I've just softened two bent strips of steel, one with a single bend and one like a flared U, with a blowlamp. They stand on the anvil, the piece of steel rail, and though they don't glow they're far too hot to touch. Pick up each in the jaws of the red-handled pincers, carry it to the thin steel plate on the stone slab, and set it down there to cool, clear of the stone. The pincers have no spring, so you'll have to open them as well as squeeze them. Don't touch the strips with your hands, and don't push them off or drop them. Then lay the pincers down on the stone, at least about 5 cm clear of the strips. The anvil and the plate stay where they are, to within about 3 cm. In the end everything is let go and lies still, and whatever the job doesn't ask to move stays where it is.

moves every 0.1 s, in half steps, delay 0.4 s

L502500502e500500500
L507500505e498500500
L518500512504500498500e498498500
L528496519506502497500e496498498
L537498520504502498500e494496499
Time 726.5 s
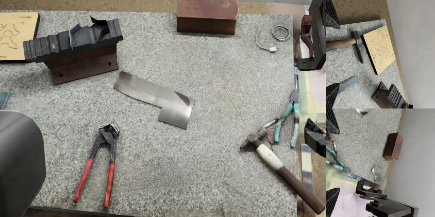C563 R569669336477557579596497530095e527663234 L349675356537560571588501453095e358657238

L545498523504502496500e494496501
L553502524505502493500e494496499
L559504523505500491500e494496497
L567504520503500492500e492494497
L575506517501500490500e490494499
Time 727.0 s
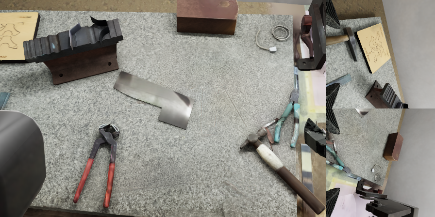C563 R569669336477557579596497530095e527663234 L355674360539556573588500453095e358657238

L580510513499500490500e490494499
L583516506497500488500e492494497
L588518498494500487500e492494497
L589522489492498487500e489492495
L592526481489498489500e489492495
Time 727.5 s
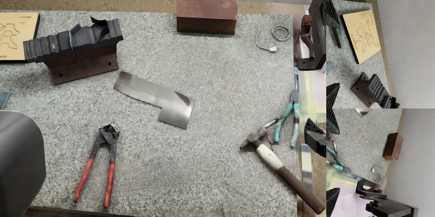C563 R569669336477557579596497530095e527663234 L371675367542550576589494455095e356656238

L591530471487500489500e490492497
L590532461482500488500e489492495
L587536450479498490500e489492495
L584536440477500493500e491492495
L583538432477502493500e491492495
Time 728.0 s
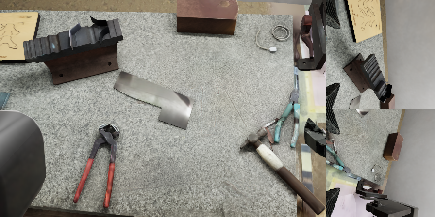C563 R569669336477557579596497530095e527663234 L393680365545550574589481458095e354654237

L576538425475500497500e491492493
L569536417473502497500e491492495
L562532412474504499500e491492495
L554532411474504501500e492492497
L550528410474506501500e492492497
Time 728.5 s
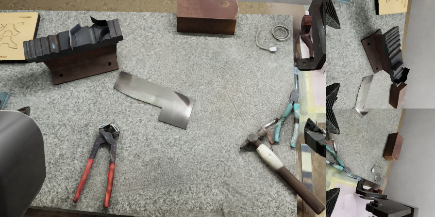C563 R569669336477557579596497530095e527663234 L414688352548559565588467466095e351652237

L542524411476506503500e492494497
L534518415478506505500e494494497
L529514420480508504500e494494499
L522512431482508504500e494496499
L517510440484506504500e496496498
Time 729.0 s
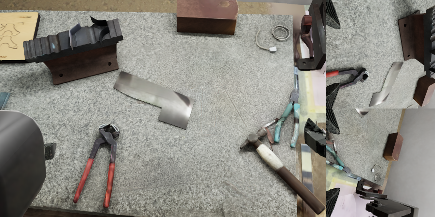C563 R569669336477557579596497530095e527663234 L428696330549573548587459473095e349650236

L512506450488506501500e496496496
L508504463492504501500e498496496
L503502477e498498498
L503500490e498500502
hold
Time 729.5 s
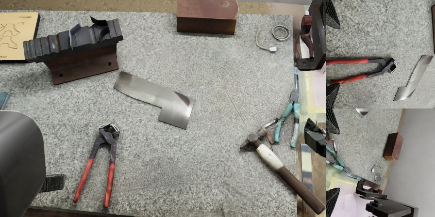C563 R569669336477557579596497530095e527663234 L434699313548581534587458475095e348649235

hold
hold
hold
R498500502e500500500
R495500509502500500500e500500498
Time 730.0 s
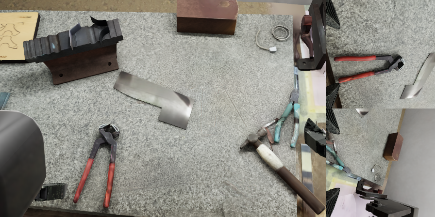C563 R569669336477557579596497529095e527663234 L434699309548582531587458475095e348649234

R490498515504500502500e500500496
R482498522506498501500e501498494
R475498529506498503500e501498492
R468500536508498503500e501498492
R462500539509500505500e501498488
R454502540509500507500e502498486
R446504541507500509500e502496486
R438508539505500511500e502496486
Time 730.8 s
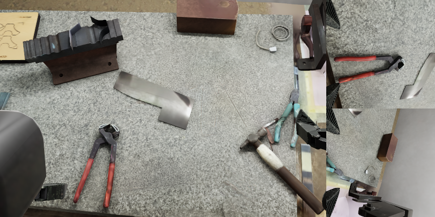C563 R566668342476552582595497530095e527663233 L434699309548582531587458475095e348649234

R432510538506500513500e502496484
R427516533504502516500e502496482
R421522527500502518500e500496480
R414528520496502519500e502494482
R411532512494504519500e502494480
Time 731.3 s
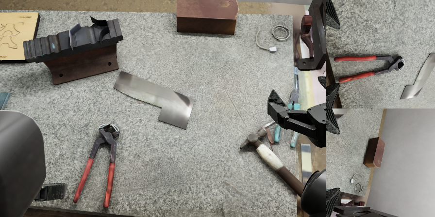C563 R553668354473543586596503528095e528662230 L434699309548582531587458475095e348649234

R406538503490504521500e501494478
R402544491486502522500e502494480
R399546482482502520500e502494480
R396550472478502519500e502494480
R395552462476500519500e502492480
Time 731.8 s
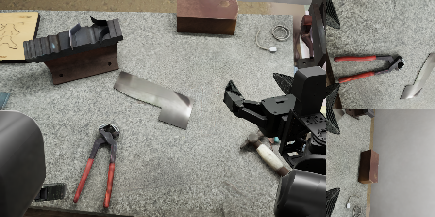C563 R532673360470539587595520524095e528661226 L434699309548582531587458475095e348649234

R396552452474500517500e501492478
R400552441474500515500e499492478
R401548431471498513500e499492478
R405546425469496514500e500492480
R410538422471494511500e502492482
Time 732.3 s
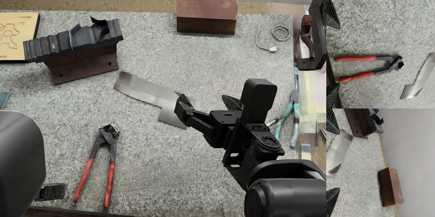C563 R507685354465547581590541515095e528659221 L434699309548582531587458475095e348649234

R418534419473494507500e502492482
R424530416473492507500e500492484
R432524419475490507500e500494486
R445520426478492505500e501494488
R452514433480492502500e501494488
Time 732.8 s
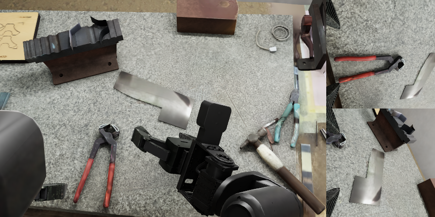C563 R483696337458562566585553504095e528658217 L434699309548582531587458475095e348649234

R459510440482492502500e501494490
R470506453488494501500e501496492
R480504464492496501500e501494490
R487502477494498501500e501496494
R495502491e500500498
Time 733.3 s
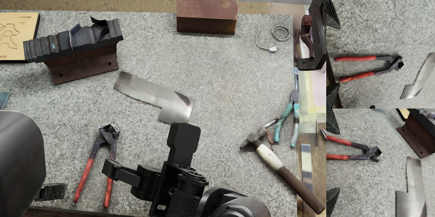C563 R468701318451572549582557498095e528656214 L434699309548582531587458475095e348649234

hold
hold
hold
hold
R496504504500500500460 L508508503498500500460
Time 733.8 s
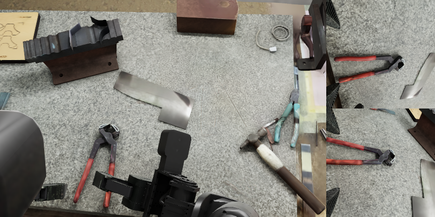C563 R465702312450574544582557496095e528656212 L434699309548582531587458475095e348649234

R495508509500500500460 L515514506498500500460
R495506509500500500460 L511510507500500500460
R497504508500500500460e519498510 L509510507502500500460
R497506508500500500464e523498511 L511514509500500500461
R499508506500498500474 L513514507500500500472
R499506508502500500486 L511512507500500502483
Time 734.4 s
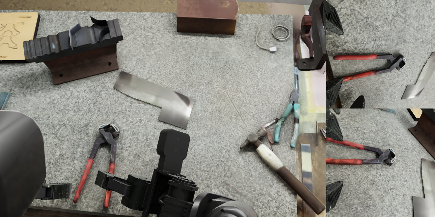C563 R464703313450575544582557496067e528656213 L436701309548582530587458475070e349650236

R499506510502500500495 L511510505500500500494
R497506506 L509510507
R497504506 L507510505
R498502504e513498509 L504506504
R496502504e513498509 L505504505
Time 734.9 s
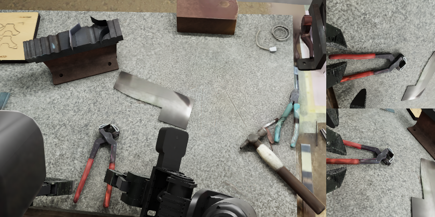C563 R464704315450574544582557497025e531656215 L439704310548582530587458475024e351652237

R498506504 L505506505
R497506506 L505508505
R497504506 L507508505
R497504506 L507508505
R497502506 L504506504
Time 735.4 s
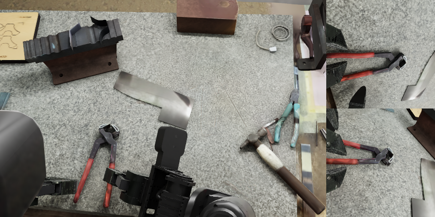C563 R463705316449574544582558497024e532656216 L440706311549582530587458475024e353653237

R497504506 L502506504
R497506506 L503508506
R495506507 L505510505
R495506507e507500509 L505508505
R495504507e509500509 L505508505
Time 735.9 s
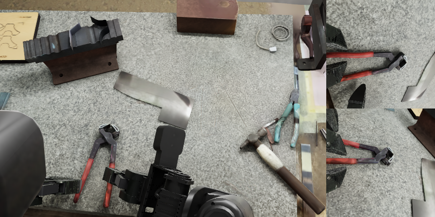C563 R462707317450574544582557497024e531657218 L441707312549582530587458475024e354654238

R498504502 L502506504
hold
hold
hold
L500502502
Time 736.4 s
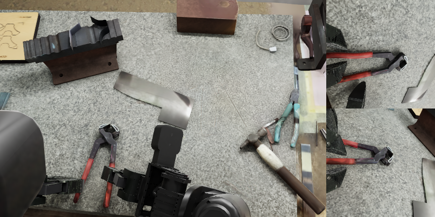C563 R461708318449574544582558497024e532657219 L442709312548582530587458475024e355655238

L502506502
L502508502
L500508502
L500508502
L500500500
L500500500
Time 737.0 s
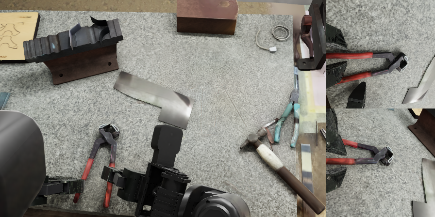C563 R461708318449574544582558497024e532657219 L443710313548582530587458475024e355655238

hold
hold
hold
hold
L500504500500500498476
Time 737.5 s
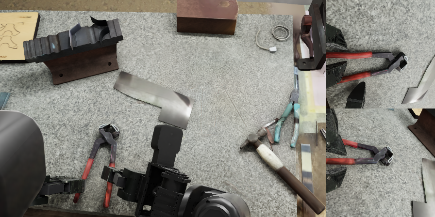C563 R461708318449574544582558497024e532657219 L443710313548582530587458475024e356656238

L500506500500500498476
L496504500500500500484
L496502500500500502489
L496502500500500502489
L498500500500500500489
L506490499
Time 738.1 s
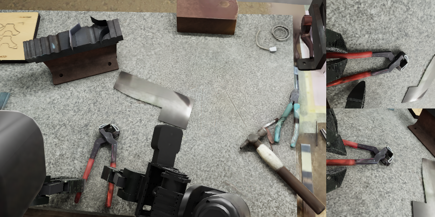C563 R461708318449574544582558497024e532657219 L444710313550581530587457475011e356656238

L512480501
L520472502
L525468503
L518476502
L510488503
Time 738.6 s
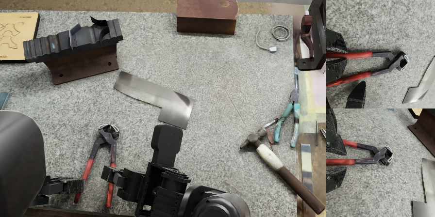C563 R461708318449574544582558497024e532657219 L444710313549582530587457475011e356656239

L504492502
L504492502
L504494502
L504494502
L504494502
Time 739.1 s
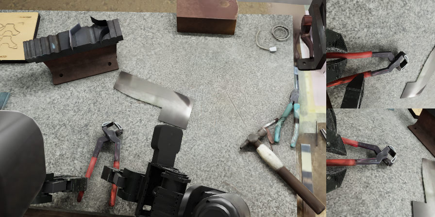C563 R461708318449574544582558497024e532657219 L446706313549582530587457475011e358657240

L502496502
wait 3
R502502500500498498475
R504502500502498498475
R502502500502498498484
R502502498500498500487
R499488506500498500487 L497486508
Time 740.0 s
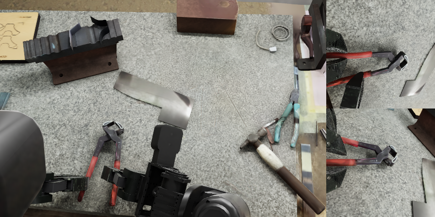C563 R461708318450574544582557497021e532657219 L447706313549582530587457475011e358657240

R498474516500498498487 L494472517500502500490
R497476523 L489476527500506500490
R495488525500498498490 L485488530500508498490
R493496523498496498490 L483494528498508498490
R493496523 L483496528498506500490
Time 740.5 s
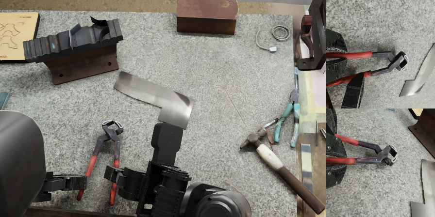C563 R461707319449574544582557498014e533658221 L446704313549582529587457475011e358658242

R496496517 L490496519
R496494515498498498490e507504529 L490494517500504500490
R494490517e508504537 L488492520498506498490
R495486523 L487488528
R495486525500496498490 L487488528498504498490
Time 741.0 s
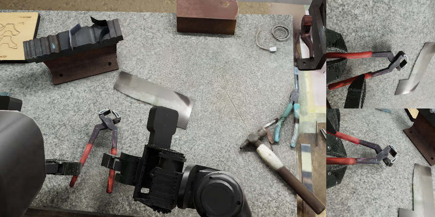C563 R460704324449575542583556499014e532660229 L443701320552582526585456471011e355657251

R496490517 L490492519
R495482527 L487482530498506500490
R492472537498496498490 L483474540498508500490
R492464549 L480466555500508498490
R492462549500496498490 L482464554498508498490
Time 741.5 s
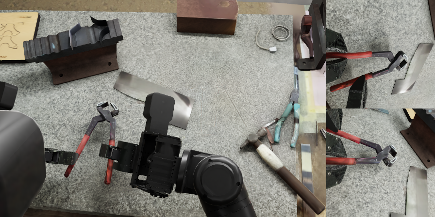C563 R459702329450577540583555499014e532661237 L441699325554581522583454468011e352655259

R493462547498496498490e511490573 L482464554498508498490
R494460549e515486577 L482464554498508498490
R494460549500494498490 L482464554498508498490e482454569
R494460549500494498490 L482464554498508500490e482450569
R492460549 L480464555498508500490
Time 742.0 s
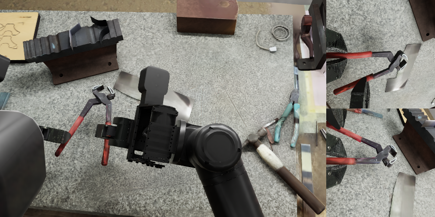C563 R458695337450578537584554500014e532662250 L437692335556581516580452464011e349650273

R491460547500496498490 L480464553498508498490
R491462543e520466568 L484466548498508498490
R493462543500496498490e526460563 L486468548500506500490e496452551
R499478524 L493482527e493464529
R497488510 L493492511
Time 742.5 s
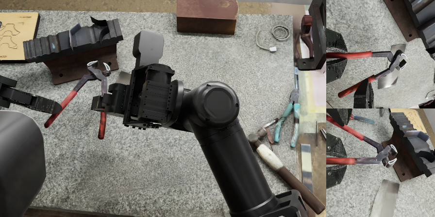C563 R456686349449579534585553501014e533658267 L433683347559580510576449459011e346641289

L496502500
hold
hold
hold
hold
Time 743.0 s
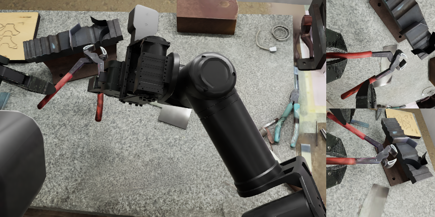C563 R455681355450580532585552503014e536653277 L431678354559580508574449456011e347634297

R501500512500498498490 L503506510498498496490
R505502524500498496490 L506508519499496494490
R505498522 L506506517500494496490
R503496522502498498490e515476524 L504502518e493484507
R503498528e518472530 L505504524500498498490e493478513
R506496532 L503502528
R505496530 L505502528
R500496518500504498490 L508500515500496500490
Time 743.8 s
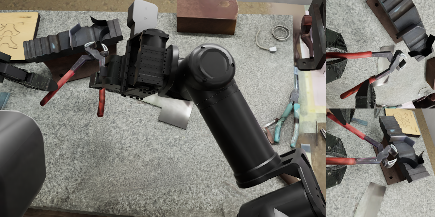C563 R456682358451581531586551503014e536651281 L432679357561579508574447459011e348635298

R495496507500508498490 L506500501500492502490e483486494
R492498499500508500490 L505502493500490502490e476486487
R491500495500508500490e507502493 L503504492500492502490
R492502497500508500490e509500495 L507504491500492502490
R494502497500508498490 L507504491500492502490
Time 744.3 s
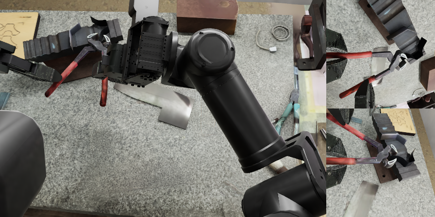C563 R457681364453582532587549502014e537647285 L434679362562578510574446461011e348632301

R492500497500508498490 L507504491500492502490
R492500497500508500490 L507504491500492502490
R492500497500510500490 L507502493500490502490
R492500497500510500490e506498497 L507502493500490500490
R490500497500508500490e510494499 L505502493500492500490
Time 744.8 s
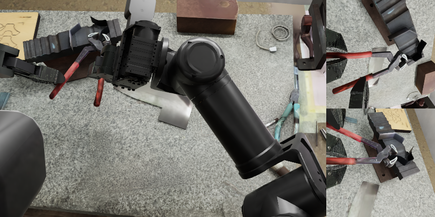C563 R455681364456582535587549495014e537648284 L436679361560578515578447467011e345631298

R492498499502508500490 L505502493500492502490
R492496499502508500490 L507500495500490502490
R490498497500508500490 L509502493500490500490
R492498499e502498504 L507502493
R492498497e507494505 L505502491
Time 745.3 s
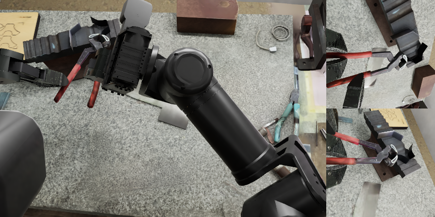C563 R453681363460583539587548488014e537649283 L437679360558579520581447473011e343633294

R494488497 L505492491
R494480497 L505482493
R493472495 L503476490
R493468493e516484512 L503472488
R490468487e521480512 L502472482
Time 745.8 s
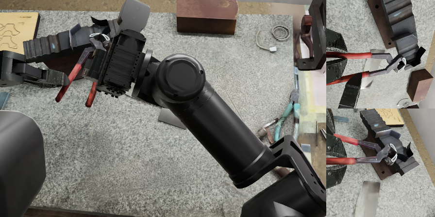C563 R453681363462583541587547484014e537649283 L438679359556579524583448478011e342634292

R492470483 L503474477
R493480489 L504484483
R494492497 L505496489
R496496498 L505500493
R496496498 L505500493
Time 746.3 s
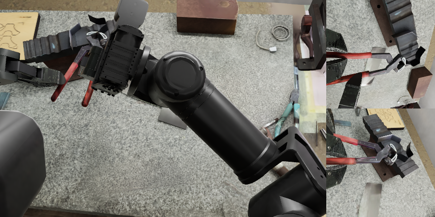C563 R452676361462583541587547483014e539647284 L437673357556579524583448478011e341632292

R494496499 L505498495
R494496499 L505498495
R496496500 L505498495
R496496500 L505500495
R503496494500496502490 L515500488500498500490
R511496489500492502490 L524500481500494500490
R516498486502490502490 L529502476500492498490
R513498488502492500490e536474500 L522502479
R511498489500494500490e538472502 L522502479500494498490
R513496488502492500490 L526500481502492500490
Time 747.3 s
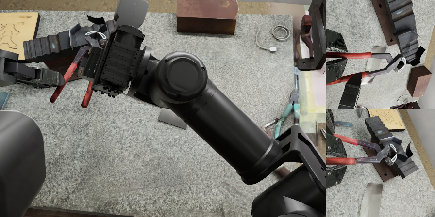C563 R453675359462583540587547485014e541646284 L438672355555579525583449479011e340632291

R516496486502492502490 L530500478502492500490
R516498486502490502490 L531500476500492498490
R507498491500494502490 L522502481
R507498489500494502490 L522502483500496498490
R511498487500492502490e528476495 L528502481500492498490
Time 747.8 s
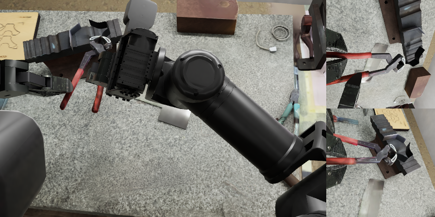C563 R458675357460583538588547491013e549641283 L443672351553579530585449485011e341636288

R516498484500490502490e532472494 L531502476500492498490
R514496486502488502490 L531502476500494498490
R514500486502488502490 L530504478502494498490
R514502486502490502490 L532506480502492498490
R514504486500490502490 L532508478500492498490
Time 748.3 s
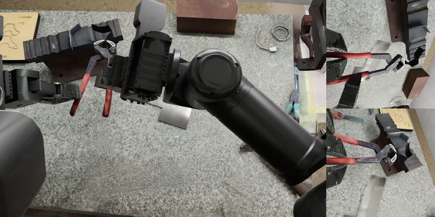C563 R462675354457583536588547496014e554638280 L448673348551579534586449491011e344641286

R513504486500490502490 L530508478500492498490
R513504486500488502490 L530508480500492498490
R513506488500488502490 L530510482500492498490e518514498
R515508490500490502490 L530512484500492498490e518512500
R511506491500490504490 L528512485502494500490
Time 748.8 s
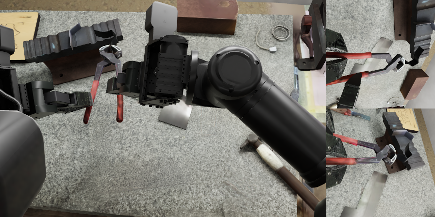C563 R467677352455582534588547505013e559633278 L454674344548579539586449498011e349647284

R511508491500490504490 L528514485502494500490
R511512489500490502490 L528516485500492498490
R511514489500490502490 L528518485500492498490
R509512491498490504490 L527518487500494498490e522514497
R509514491498490504490 L527520489500494498490e520512500
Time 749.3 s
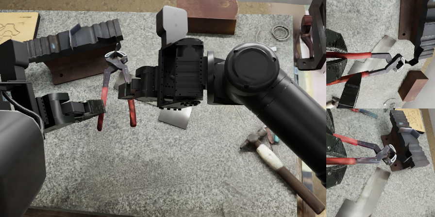C563 R472679350452582531588547513013e563631276 L460677341544578544586449504011e355651282

R509514493500492504490 L525520491500494500490
R509514493500492502490 L525520491500492500490
R507516491498492502490 L523520491500492500490
R507516493498490504490 L523522491500494500490
R507516493500490504490 L523522493500494498490
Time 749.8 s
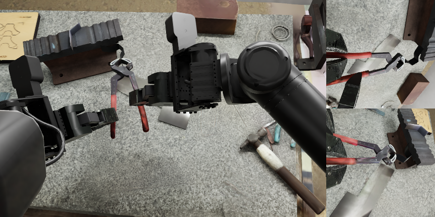C563 R477684349449582528586547520013e564629275 L465681339541578548585449510011e361656280

R507516493500492502490 L525522493500492498490
R507516493498492502490 L523522493500492500490
R505516491498492504490 L521522491500494500490
R505516493498490504490 L521522493502494500490
R507518493498490504490 L523522493502492500490
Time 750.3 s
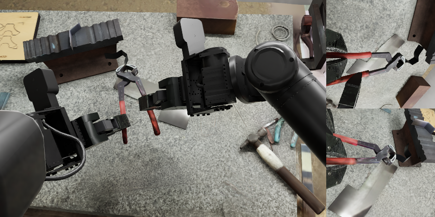C563 R481689349448581525585546527014e565629274 L470687338538578551584449516011e367660277

R505516493500492502490 L522520495500492500490
R505514493500492502490 L520520496500494500490
R505514493498492504490 L520520496500494500490
R505514491498492504490 L520520496500494500490
R501512494498494502490 L518518496502494500490
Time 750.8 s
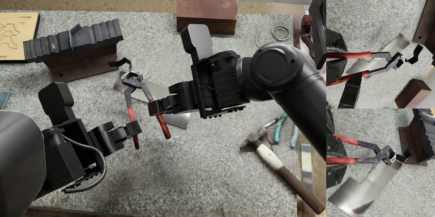C563 R485694348446581521582546533013e565628274 L475692337534577554583449521011e374664273

R501510494498494502490 L516516496502494500490
R495504495 L510510497
R495504495 L508508499
R495506495498496504490 L510510501500498500490
R497508494498494504490 L510512499
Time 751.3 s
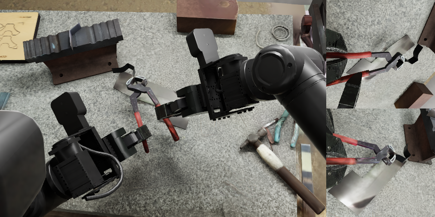C563 R489698348445581519580546537013e565628274 L479696336531577556582449526011e380665270

R495506493498494504490 L510512499502496500490
R495504495 L508510499
R495504493 L508510499
R493504493498496502490 L508508499500498500490
R493504493 L508508499
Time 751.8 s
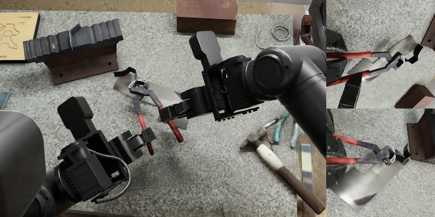C563 R490701348444581517579547540013e565628274 L481699336529577557581449528011e383666269

R491502495 L506508499500496500490
R491502495 L504508500
R489504493 L502508500
R489506495500498504490 L502510502
R489506495 L502512502
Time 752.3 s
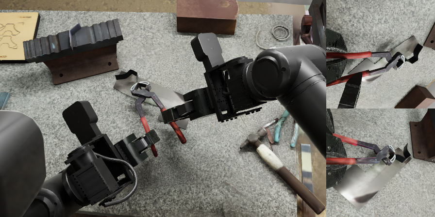C563 R492703348444581516579546541013e565628274 L482701335528577557581449529011e385667268

R489506493 L502510500
R489506493 L502510500e499498508
R489504493 L502508500e499498510
R487500495 L500504502
R487496495
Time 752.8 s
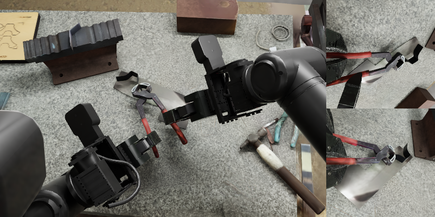C563 R492705348444581516578546542013e565629274 L483703335528577558580448530011e386667267

R487496495
R487496495
R487496495
R487496495
R487496495
R487496495
R485502494 L498506500502502502490
R485508490499502506490 L494512499502504504490
R482510488499504508490 L494514497503506506490
R484510486499504508490 L495514495502508504490
R489504491499498506490 L494508497502508502490
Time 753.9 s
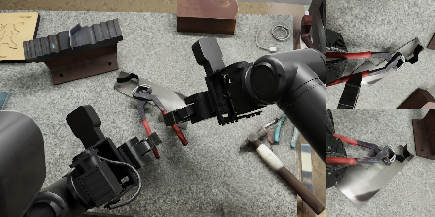C563 R492706348444581516578546542013e565629274 L483704335528577557580448530011e385667268

R493500493496492504490 L492504497500510502490
R496498498498490502490 L490502499500510500490
R496496502498492502490 L490500501502510500490
R496496504498492504490 L488500503502508500490
R496496504500490504490 L488500503502508500490
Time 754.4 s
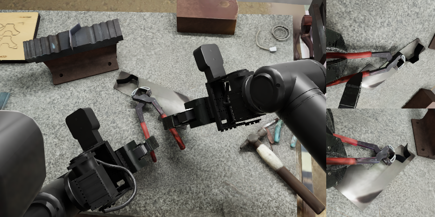C563 R491709347441579517577548541014e565630272 L481707334529577557583450526011e382666268

R498494504500490502490 L488498503502508502490
R499494506498490502490 L488498503502508502490
R499496506500492502490 L489498505502510500490
R499496506500492502490 L487498506502510500490
R501488494500494502490 L495490495
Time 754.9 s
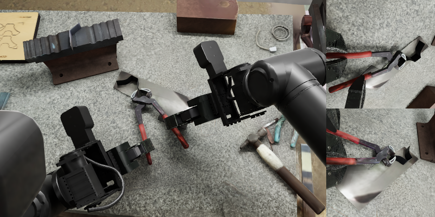C563 R492709347440579511573550547014e564629275 L479707333534577554584449519011e376665270

R506478483 L504480485
R511476473 L511478477
R513478470 L511480473
R506488479 L506488483
R501496492 L502496496
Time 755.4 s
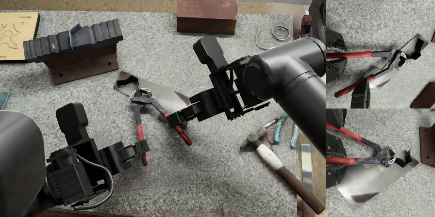C563 R493708347439579507570550551014e564627278 L478706332538577552585449513011e371663272

hold
hold
hold
hold
hold
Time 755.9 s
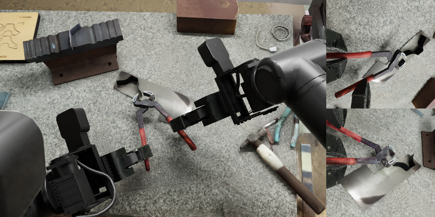C563 R495704343439579507570550551014e567625274 L479703328538577552585449513011e372664270

hold
R489500493 L488500497500504500490
R480500488498502502490 L477500493500508500490
R474500487498504502490 L471500491500508500490
R479498490 L475500495
R479500490500502500490 L477498495500506500490
R477500489500504500490 L473500493500508500490
R474500487 L471500493500508500490
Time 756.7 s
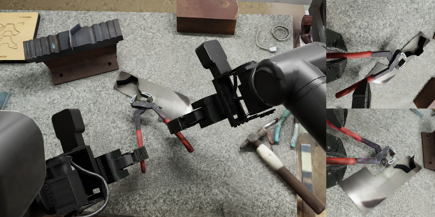C563 R493704342438578508570551550014e567625273 L477703327540577551586449510011e369662271

R474500487498504502490 L471498493500508500490
R479500490 L477498497
R479498492500504500490 L477498497500504500490
R477498491 L475498495500506500490
R475500489500504502490 L471498495500508500490
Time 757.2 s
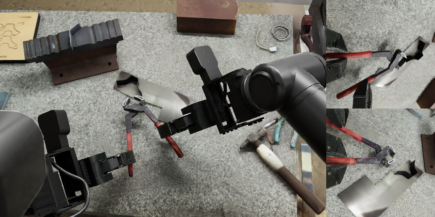C563 R488704339438578509572551547014e567627272 L470703325542577548586449505011e360658271

R475500489 L469498494500508500490
R481500490 L479498496
R479498494500502500490 L480496498500504500490
R475496495498504500490 L474494499498506500490
R473496495500504500490 L470492502500508500490
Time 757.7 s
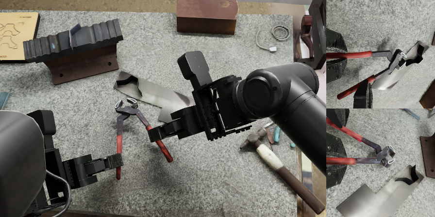C563 R482704337438578511573551545014e566629271 L464703324545577545586449501011e352653271

R473494497500504500490 L470492504502508500490e469474496
R479496496 L478494501e479482494
R480494498500502502490 L478492503500504500490
R478492501500504502490 L476490505498506500490
R474490505 L473486509500506500490
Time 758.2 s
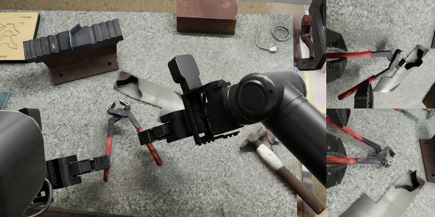C563 R477703335439578513575552542014e565631270 L458702323547577542586449496011e344647271

R475488507500504500490 L473486511502506500490
R480492504e488516501 L481488508
R483490508e488514503 L481486512500504502490
R481488510500502502490 L481484512
R480484514500504502490 L478480519502504500490
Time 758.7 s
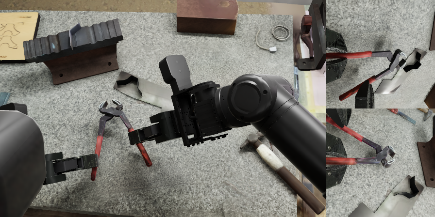C563 R472702335439578514576552539014e564633271 L452700323549578540586449493011e338641271

R480484514 L478482519502506498490
R485488512 L484486516
R478480521502504500490 L479476525500504500490
R469470528 L468466532500506500490
R464462538502504500490 L461458545502506500490
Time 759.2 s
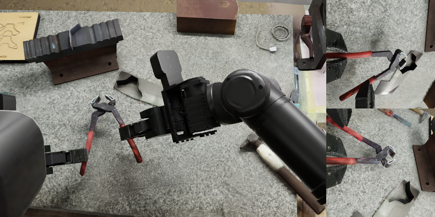C563 R468699337439578515576553537014e561636273 L447697325550578537586450490011e333634273

R466462538500504500490 L461460545502506500490
R464464538500504500490 L461460545502506502490
R464464538502504502490 L461458545502506502490
R464462538502504502490 L461458545504506500490
R464462538502506500490 L461458545502506500490
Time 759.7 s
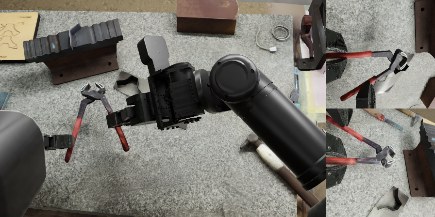C563 R461692342439578516578553534014e557636278 L440691331552578534585449486011e328624276

R466466536 L463462543502506500490
R470468534502504500490 L466464540502506500490
R482480520 L481476524
R493492511 L493488513
L500496502
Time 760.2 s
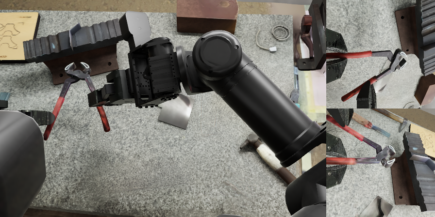C563 R453684350440577519579554531014e551636286 L430682341554578531584450480011e325614278

L500496502
L500496502
L500496502
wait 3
R499506510498500500490 L499502510498498500490
R499510522496500502490 L500504520496496502490
R498508520 L500502520
R499504522 L501502522
R499506524 L499504524
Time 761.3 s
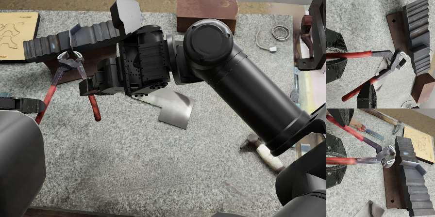C563 R449680354440577520579554530014e547635290 L427679345554578530584450479011e324612279

R500504518 L500502518
R500502518 L500500518
R499502524 L499500522
R496502517498502498490 L504500516500494500490
R496502504500506498490 L509500505500490500490
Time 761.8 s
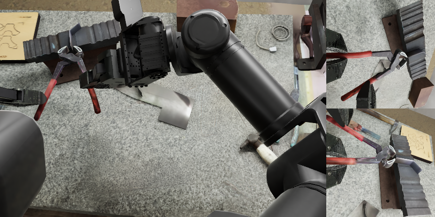C563 R449681359439577519578555529014e544635294 L426679350553579530585450481011e327615281

R496502496500510498490 L512502497498492502490
R497504492500510498490 L511502493498492502490
R497504492500508500490 L511500495500492500490
R497504492500508500490 L511502495500492500490
R495504493498510498490 L511502495500492500490
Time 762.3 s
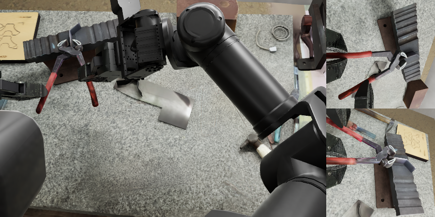C563 R447681362440577521579555527014e542634296 L427679353551580532586451485011e328617283

R495504495498510498490 L513502494500490500490
R495504495500510500490 L511502495500490500490
R495504495500508498490 L511502495500492500490
R497504494500508498490 L511502495500492500490
R495504495500510498490 L513502494500492502490
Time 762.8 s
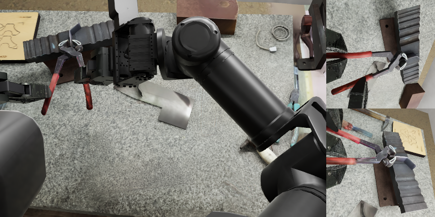C563 R446681361442577525581554520014e543637293 L429679353548580536587451492011e328619282

R495504493500510498490 L513504494498492502490
R495504495500508500490 L513502494500492500490
R495504495 L511502495
R495504495 L509502493
R495494495 L509492493
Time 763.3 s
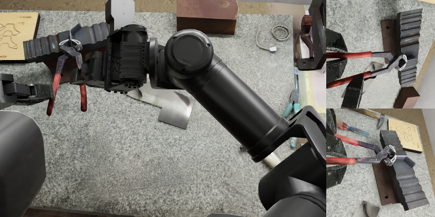C563 R445681361445578530583553513014e542640290 L431679352544581540588453499011e329622282

R497484494 L507482493
R497476492 L509474491
R497470490 L509470489
R498472484 L510472483
R499474478 L512472479
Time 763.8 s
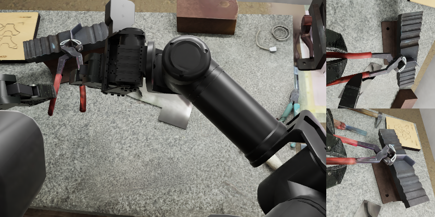C563 R444681360446578532584553511014e542641289 L432679352542581541588453502011e330623282

R498484484e499508492 L510484483
R497494492e495508495 L507494491
R494500497 L505498495
R496498496 L508498497
R496498496 L508498497
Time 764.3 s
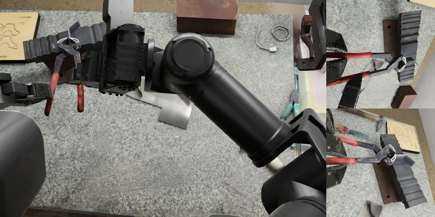C563 R445675357447578532584553511014e543641288 L432673349542581541588453502011e329621282

R496498496 L508498497
R496498496 L508498497
R496498496 L508498497
R505498489 L517498488
R514498480 L526498479
R519500476 L529498474
R512500480 L524500479
R512502482 L526500481
R516502480 L530502478
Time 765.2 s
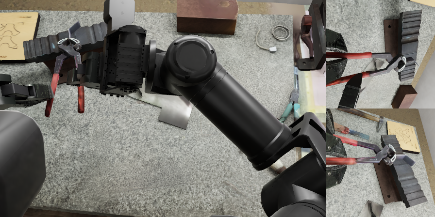C563 R446675356446578532584553511014e544642287 L433672348542581541588453502011e329621282

R519504476 L531502476
R517504476 L531502474
R518506478 L531506476
R520508480 L534508478
R520510480 L534508478
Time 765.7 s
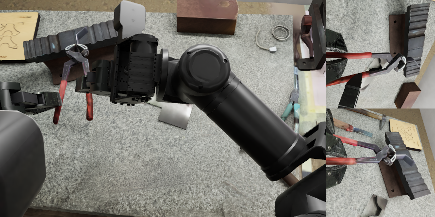C563 R451675352447578532584553511014e548641283 L438673344542581542588453502011e332626283

R518508482 L532508480
R518510482500500500490 L532510480
R520510482 L532510480
R520512482 L532512480
R518512484 L532512482
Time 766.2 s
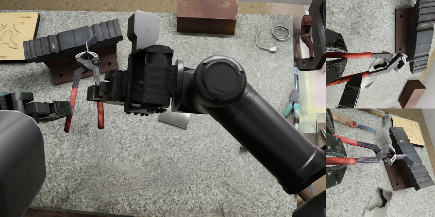C563 R456677348447578532584553511014e554641277 L444675340542581542588453502011e336632284

R518512484 L532512482
R520512484 L532512482
R520514484 L532514482
R518514484 L532514482
R518512484 L532514482
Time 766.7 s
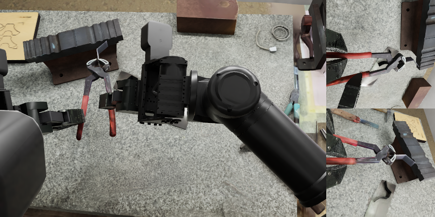C563 R462680345447578533584552511014e558639272 L449678337542581542588453502011e341638284

R518512484 L532512482
R518512482 L532514482
R518512482 L530512482
R518512482e509498475 L530512482
R518512484e509498475 L530514482500500496490
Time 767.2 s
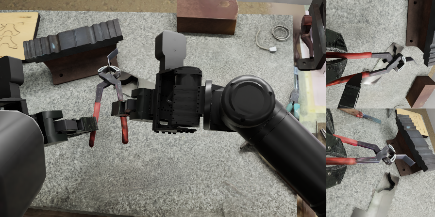C563 R468684343447578533584552511014e562637267 L455681334542581542588453502011e346643284

R518514482 L532514482e519512504
R516512482 L530514482e519510506
R518510484 L530512484
R518510484 L530512484
R518512484 L530514482
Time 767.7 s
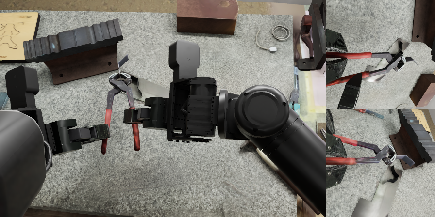C563 R474687340447578533585552511014e565635261 L461684331542580542588453502011e351648284

R516512482 L530514482
R516512482 L530514482
R516512482500500500490 L530512482
R516512482 L530514482
R516512482 L528512483
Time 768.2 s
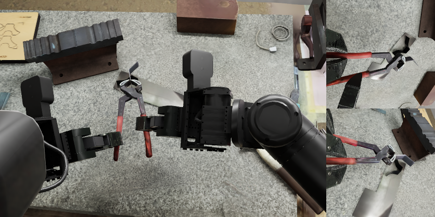C563 R480690337447578533585552511014e569632257 L467688329543580542588452502011e356651284

R516510482 L530512482
R516510482 L530512482
R518512482 L530514482502502498490
R516512482 L528514483
R516512482 L528512483
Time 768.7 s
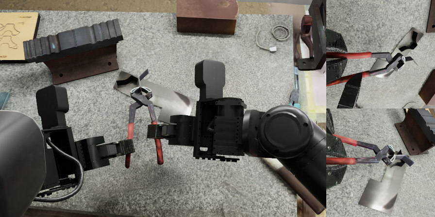C563 R486694335448579533585552510014e572629252 L473691326543580542588452502011e361655283

R514510484 L528512483
R512510484 L526512485
R510508485 L524510485
R509506487 L523508487
R509506487 L521508488
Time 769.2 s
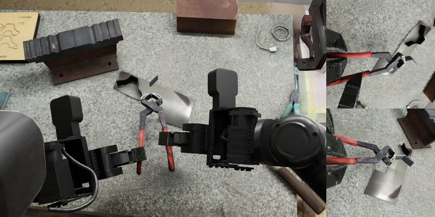C563 R491697332448579534585552511014e574624249 L478695323543580542588452501011e366658282

R505506489500498502490 L519508488
R505506489 L519508490
R503504490 L517506490
R501504490 L515506490
R501504490 L515504490
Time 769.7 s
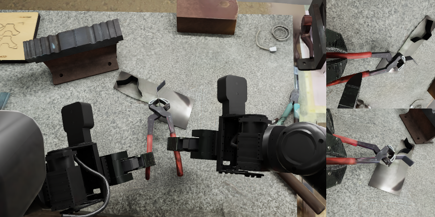C563 R495700330448579534585551511014e576621246 L482697321543580542588452501011e370660281

R501502492 L515504492
R501502492 L513504492
R499502492 L513504492
R497504492 L511506493
R495504495 L509506495
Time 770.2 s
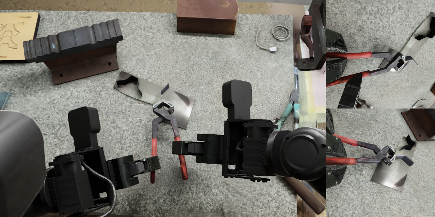C563 R498702329448579534585551511014e577619245 L485699320543580542588452501011e372661280

R493506495 L507508495
R491506495 L505508495
R491508493 L505510493
R493508495 L507510495
R493504495 L505506495
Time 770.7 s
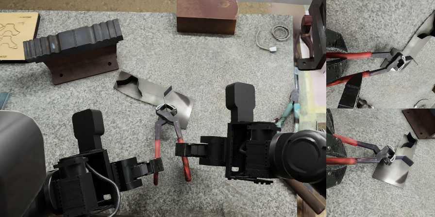C563 R499703328448579534585551511014e577618245 L486701320543580542588452501011e374661280

R491500495 L505502495
R491498495 L505500495
R491498495 L505500495
R491498495 L505500495
R491498495 L505500495
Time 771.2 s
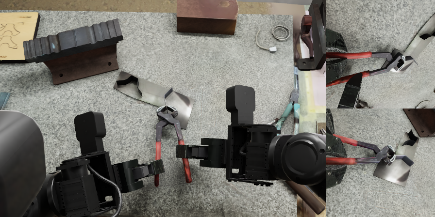C563 R500705328448579533585551511014e576619244 L487703319543580542588452501011e374662279

R491496495 L504498496
R491496495 L504498496
R491496495 L504498496
R491502493502500502490 L505504493
R491508491 L505510491504500498490
R490512487 L505514489
R490512487502498502490 L505514487
R493506493502494502490 L499508492502506500490
R497500492498490502490 L495504495502510498490
R500498498498490504490 L494500497502512498490
R500496502500490504490 L490498501502512500490
R502496504500490502490 L490498503500512500490
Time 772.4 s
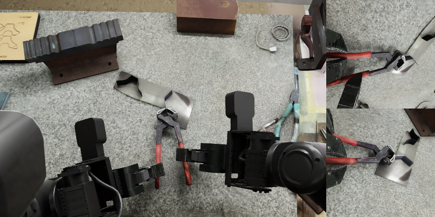C563 R500708327449578535585551513014e576620243 L487705319544579543587451500011e373662278

R502496504500488502490 L490498503502512498490
R503496506500488502490 L491498505502510498490
R501496506500490502490 L490498503502510500490
R499486494500494502490 L495488493502506500490
R499478478 L501480478
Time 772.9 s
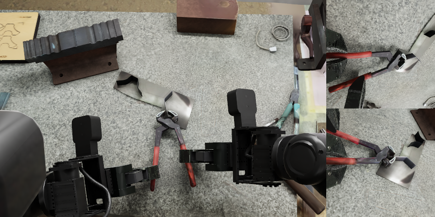C563 R501708327445578530583552520014e576620245 L484706318549578538586450492011e367659280

R502476468 L504478469
R504480463 L504480465
R501488476 L503488477
R501498488 L503498490
R498500496 L502500496
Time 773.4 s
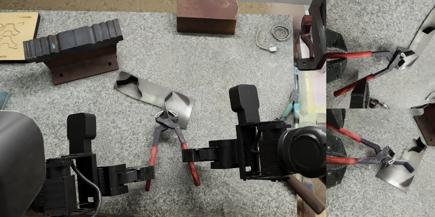C563 R502705325442577527582552524014e577617246 L483703316551578537585450487011e364657282

hold
hold
hold
hold
hold
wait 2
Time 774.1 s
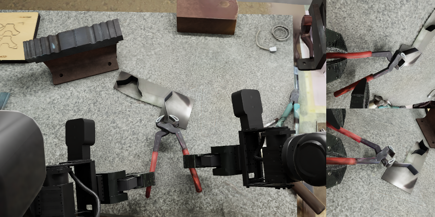C563 R502704322442577526582552524014e579612245 L483701313551578536585450487011e364657280

R484486498500502502490 L486486500500504500490
R467472496500506502490 L470472500
R463476496500506502490 L466476502500504502490
R467490496500506502490 L470490502500504502490
R468496498500506502490 L472496503
R468498498500506502490 L472498501500504502490
R478498499 L480498502
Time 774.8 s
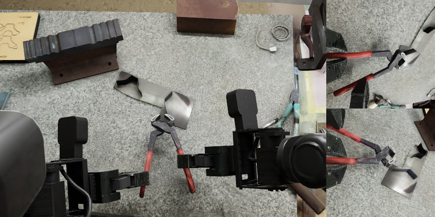C563 R499701321443577528582553522014e579611245 L480698313552578535585450485011e360655281

R478500499500506502490 L480500502
R473502497500508500490 L476502501500504500490
R467504496498506502490 L472504499
R467504496498506502490 L472504501500504502490
R478502499 L480502502
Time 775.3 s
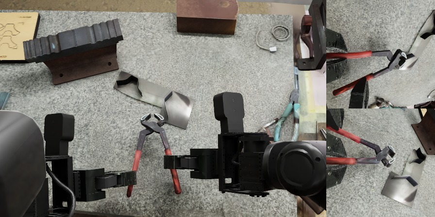C563 R492700321444577531583553519014e578614244 L474697313552579534586451483011e354652281

R478504499500504502490 L480504500
R474506499500506502490 L474506501500502500490
R468508498500506502490 L470506502498504502490
R468508498500506502490 L472506501
R478504499 L480504502e485490490
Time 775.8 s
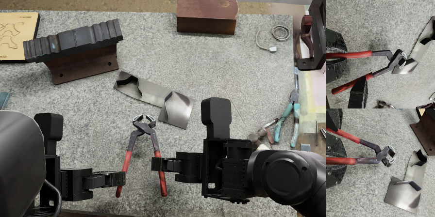C563 R486701320445577533583554514014e576620243 L468698313552579533585452481011e348647281

R478504499500506500490 L480504500500502500490
R473506497500506500490 L476506501
R469508496498506502490 L472506501500504502490
R469508496498506502490 L472506501
R478506499 L480504502
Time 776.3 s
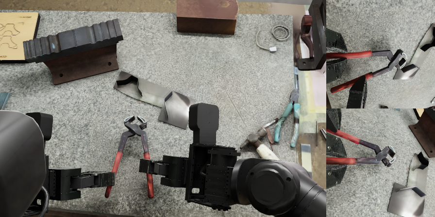C563 R480702320446576536583554510014e573626241 L462700313552579531585452479011e343643279

R478506499500506502490 L480504500500502502490
R473508497500506502490 L476506501
R471508495500506502490 L472506501500504500490
R473508497498506500490 L474506501
R475506497e475530489 L478504501
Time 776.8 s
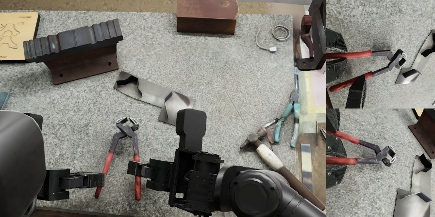C563 R473704319447576538583555506014e569633240 L457701313552580531585453478011e338639278

R480506498500504502490e477526489 L480504502498502502490
R482506500 L482504502
R482506498500504500490 L484504502
R484506500500504500490 L484504502
R484506500498504500490 L484504502500502502490
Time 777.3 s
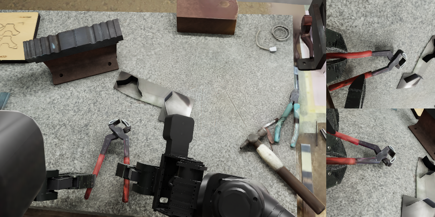C563 R467705318449576541583555502014e564639238 L451702313552580529585453476011e334634277

R486506498 L486504502
R488504499500504500490 L488502501
R490504501 L488502501
R490504499 L488502501
R494504499 L492502501
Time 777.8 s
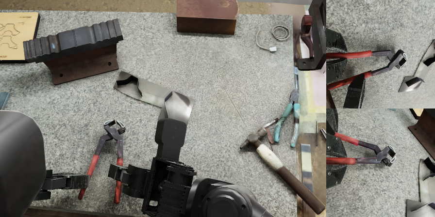C563 R464706318450575542583556499014e560643236 L448703313552581528585454475011e332631276

R496506500 L492504501
R494508501500502500490 L492506503500502500490
R494510501 L492508503
R494510499 L492508501
R492510499498502500490 L492508501
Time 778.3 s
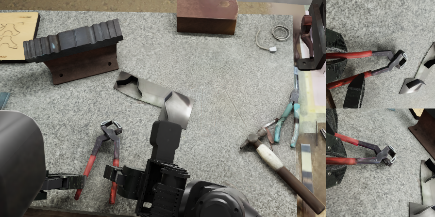C563 R461707318450575543583556498014e558645236 L446704313552581528585454474011e331629276

R492510499 L492510499
R494510499 L490508499
R494510499500502500490 L492508501
R496508498 L494506501
R498506498 L496504500
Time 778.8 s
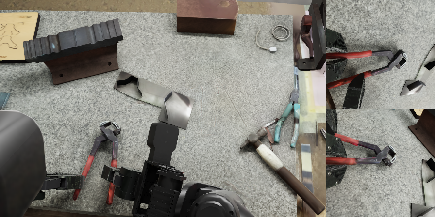C563 R460708318451575544583556497014e556647235 L444706313552581528585454473011e330628276

hold
hold
hold
hold
hold
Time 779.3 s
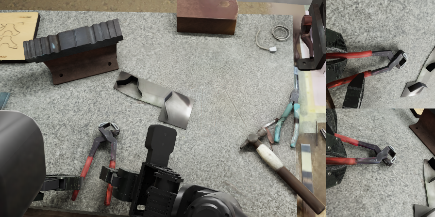C563 R459709318451575544583556496014e555648235 L443707313552581528585454473011e330628275

hold
hold
R502500500500500500514
R502500500500500500513
R502502500500500500511
R504502502500500498505
R504502502
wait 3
R506496497 L500502500502502502490
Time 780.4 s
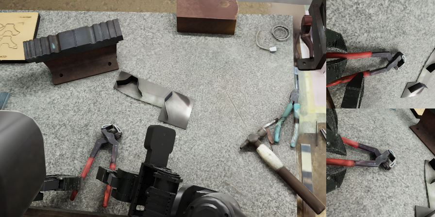C563 R458709318450575544582557496025e555648235 L443707313552581527585454474011e330628275

R507492495 L500504500
R507490495 L502506498502500502490
R507492495 L502506498
R507492495 L502506496502500500490
R505492495 L502506498
R504494498 L502504496502502500490
R504494498 L502504498
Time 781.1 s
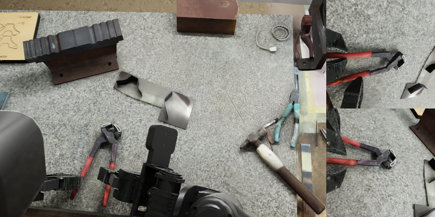C563 R460708317451575544583556497025e556647235 L443707313551581529585455473011e330628275

R505492495 L502506498502500502490
R505492495 L500506498
R505492495 L502506496
R506492497 L502506496502502502490
R506492497 L502508496
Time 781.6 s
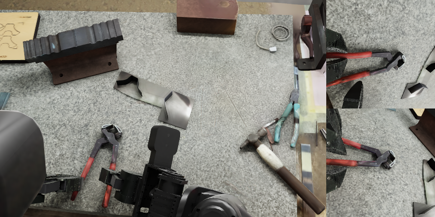C563 R461706316451575544583556497025e558645234 L443708314551580530585456472011e330629275

R505492495 L499508494
R505492495 L499508494502500500490
R504496498 L499506494
L499504494
L499504494
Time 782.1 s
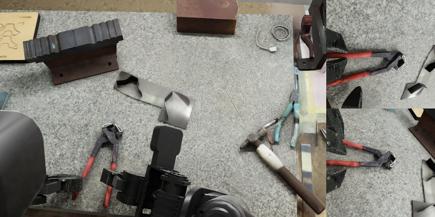C563 R462705315451575544583556497025e559644233 L443709314551580532586457471011e331630274

L499504494
L500504496
hold
hold
L500500498500500502514
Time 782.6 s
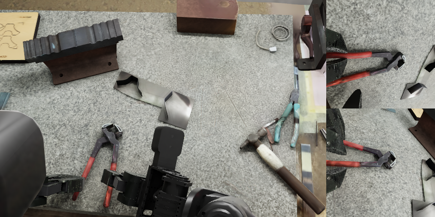C563 R462704314451575544583556497025e560643233 L443710314551580533586457470011e331630274

L500498498500500502513
L502498500500500500511
L500498502500500500505
R502496498 L494490497
R504492496 L487480493
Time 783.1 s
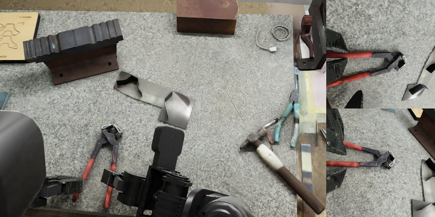C563 R462704314451575544583556496025e560643233 L443710313550580533586458470015e331630274

R505492495 L483478494
R505482495 L481460494
R505470493 L479442490
R505466495 L481438494
R505470495 L484444498
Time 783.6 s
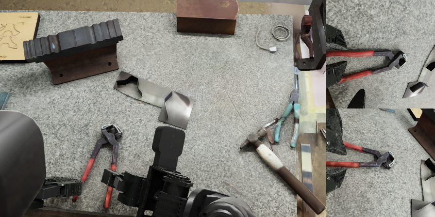C563 R463703314451575544583556496025e561642233 L442708312551580532586458470023e329627273

R504484498 L490466503
R500496500 L497486506
L499498506
L499498506
L499498506
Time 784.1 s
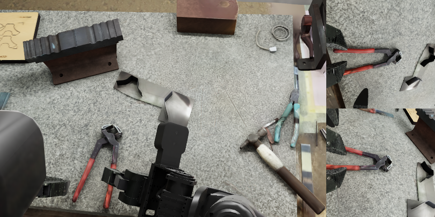C563 R464696313451575544583556496025e564639233 L438696309551580532586458470023e325618272

L499498506
L498498504
hold
hold
hold
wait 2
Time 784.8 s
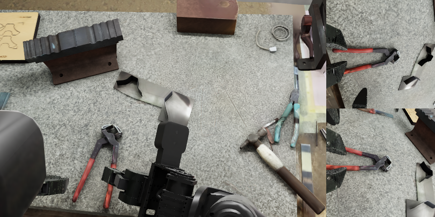C563 R464696313451575544583556496025e564639233 L438695309550580532586458470023e324617272

hold
hold
hold
hold
hold
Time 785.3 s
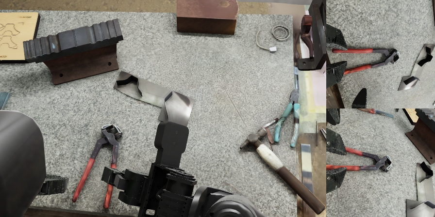C563 R464696313451575544583556496025e564639233 L438695309550580532586458470023e324617272

hold
hold
hold
hold
hold
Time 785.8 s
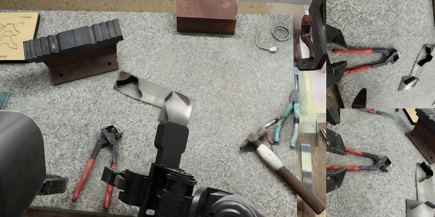C563 R464696313451575544583556496025e564639233 L438695309550580532586458470023e324616272

done
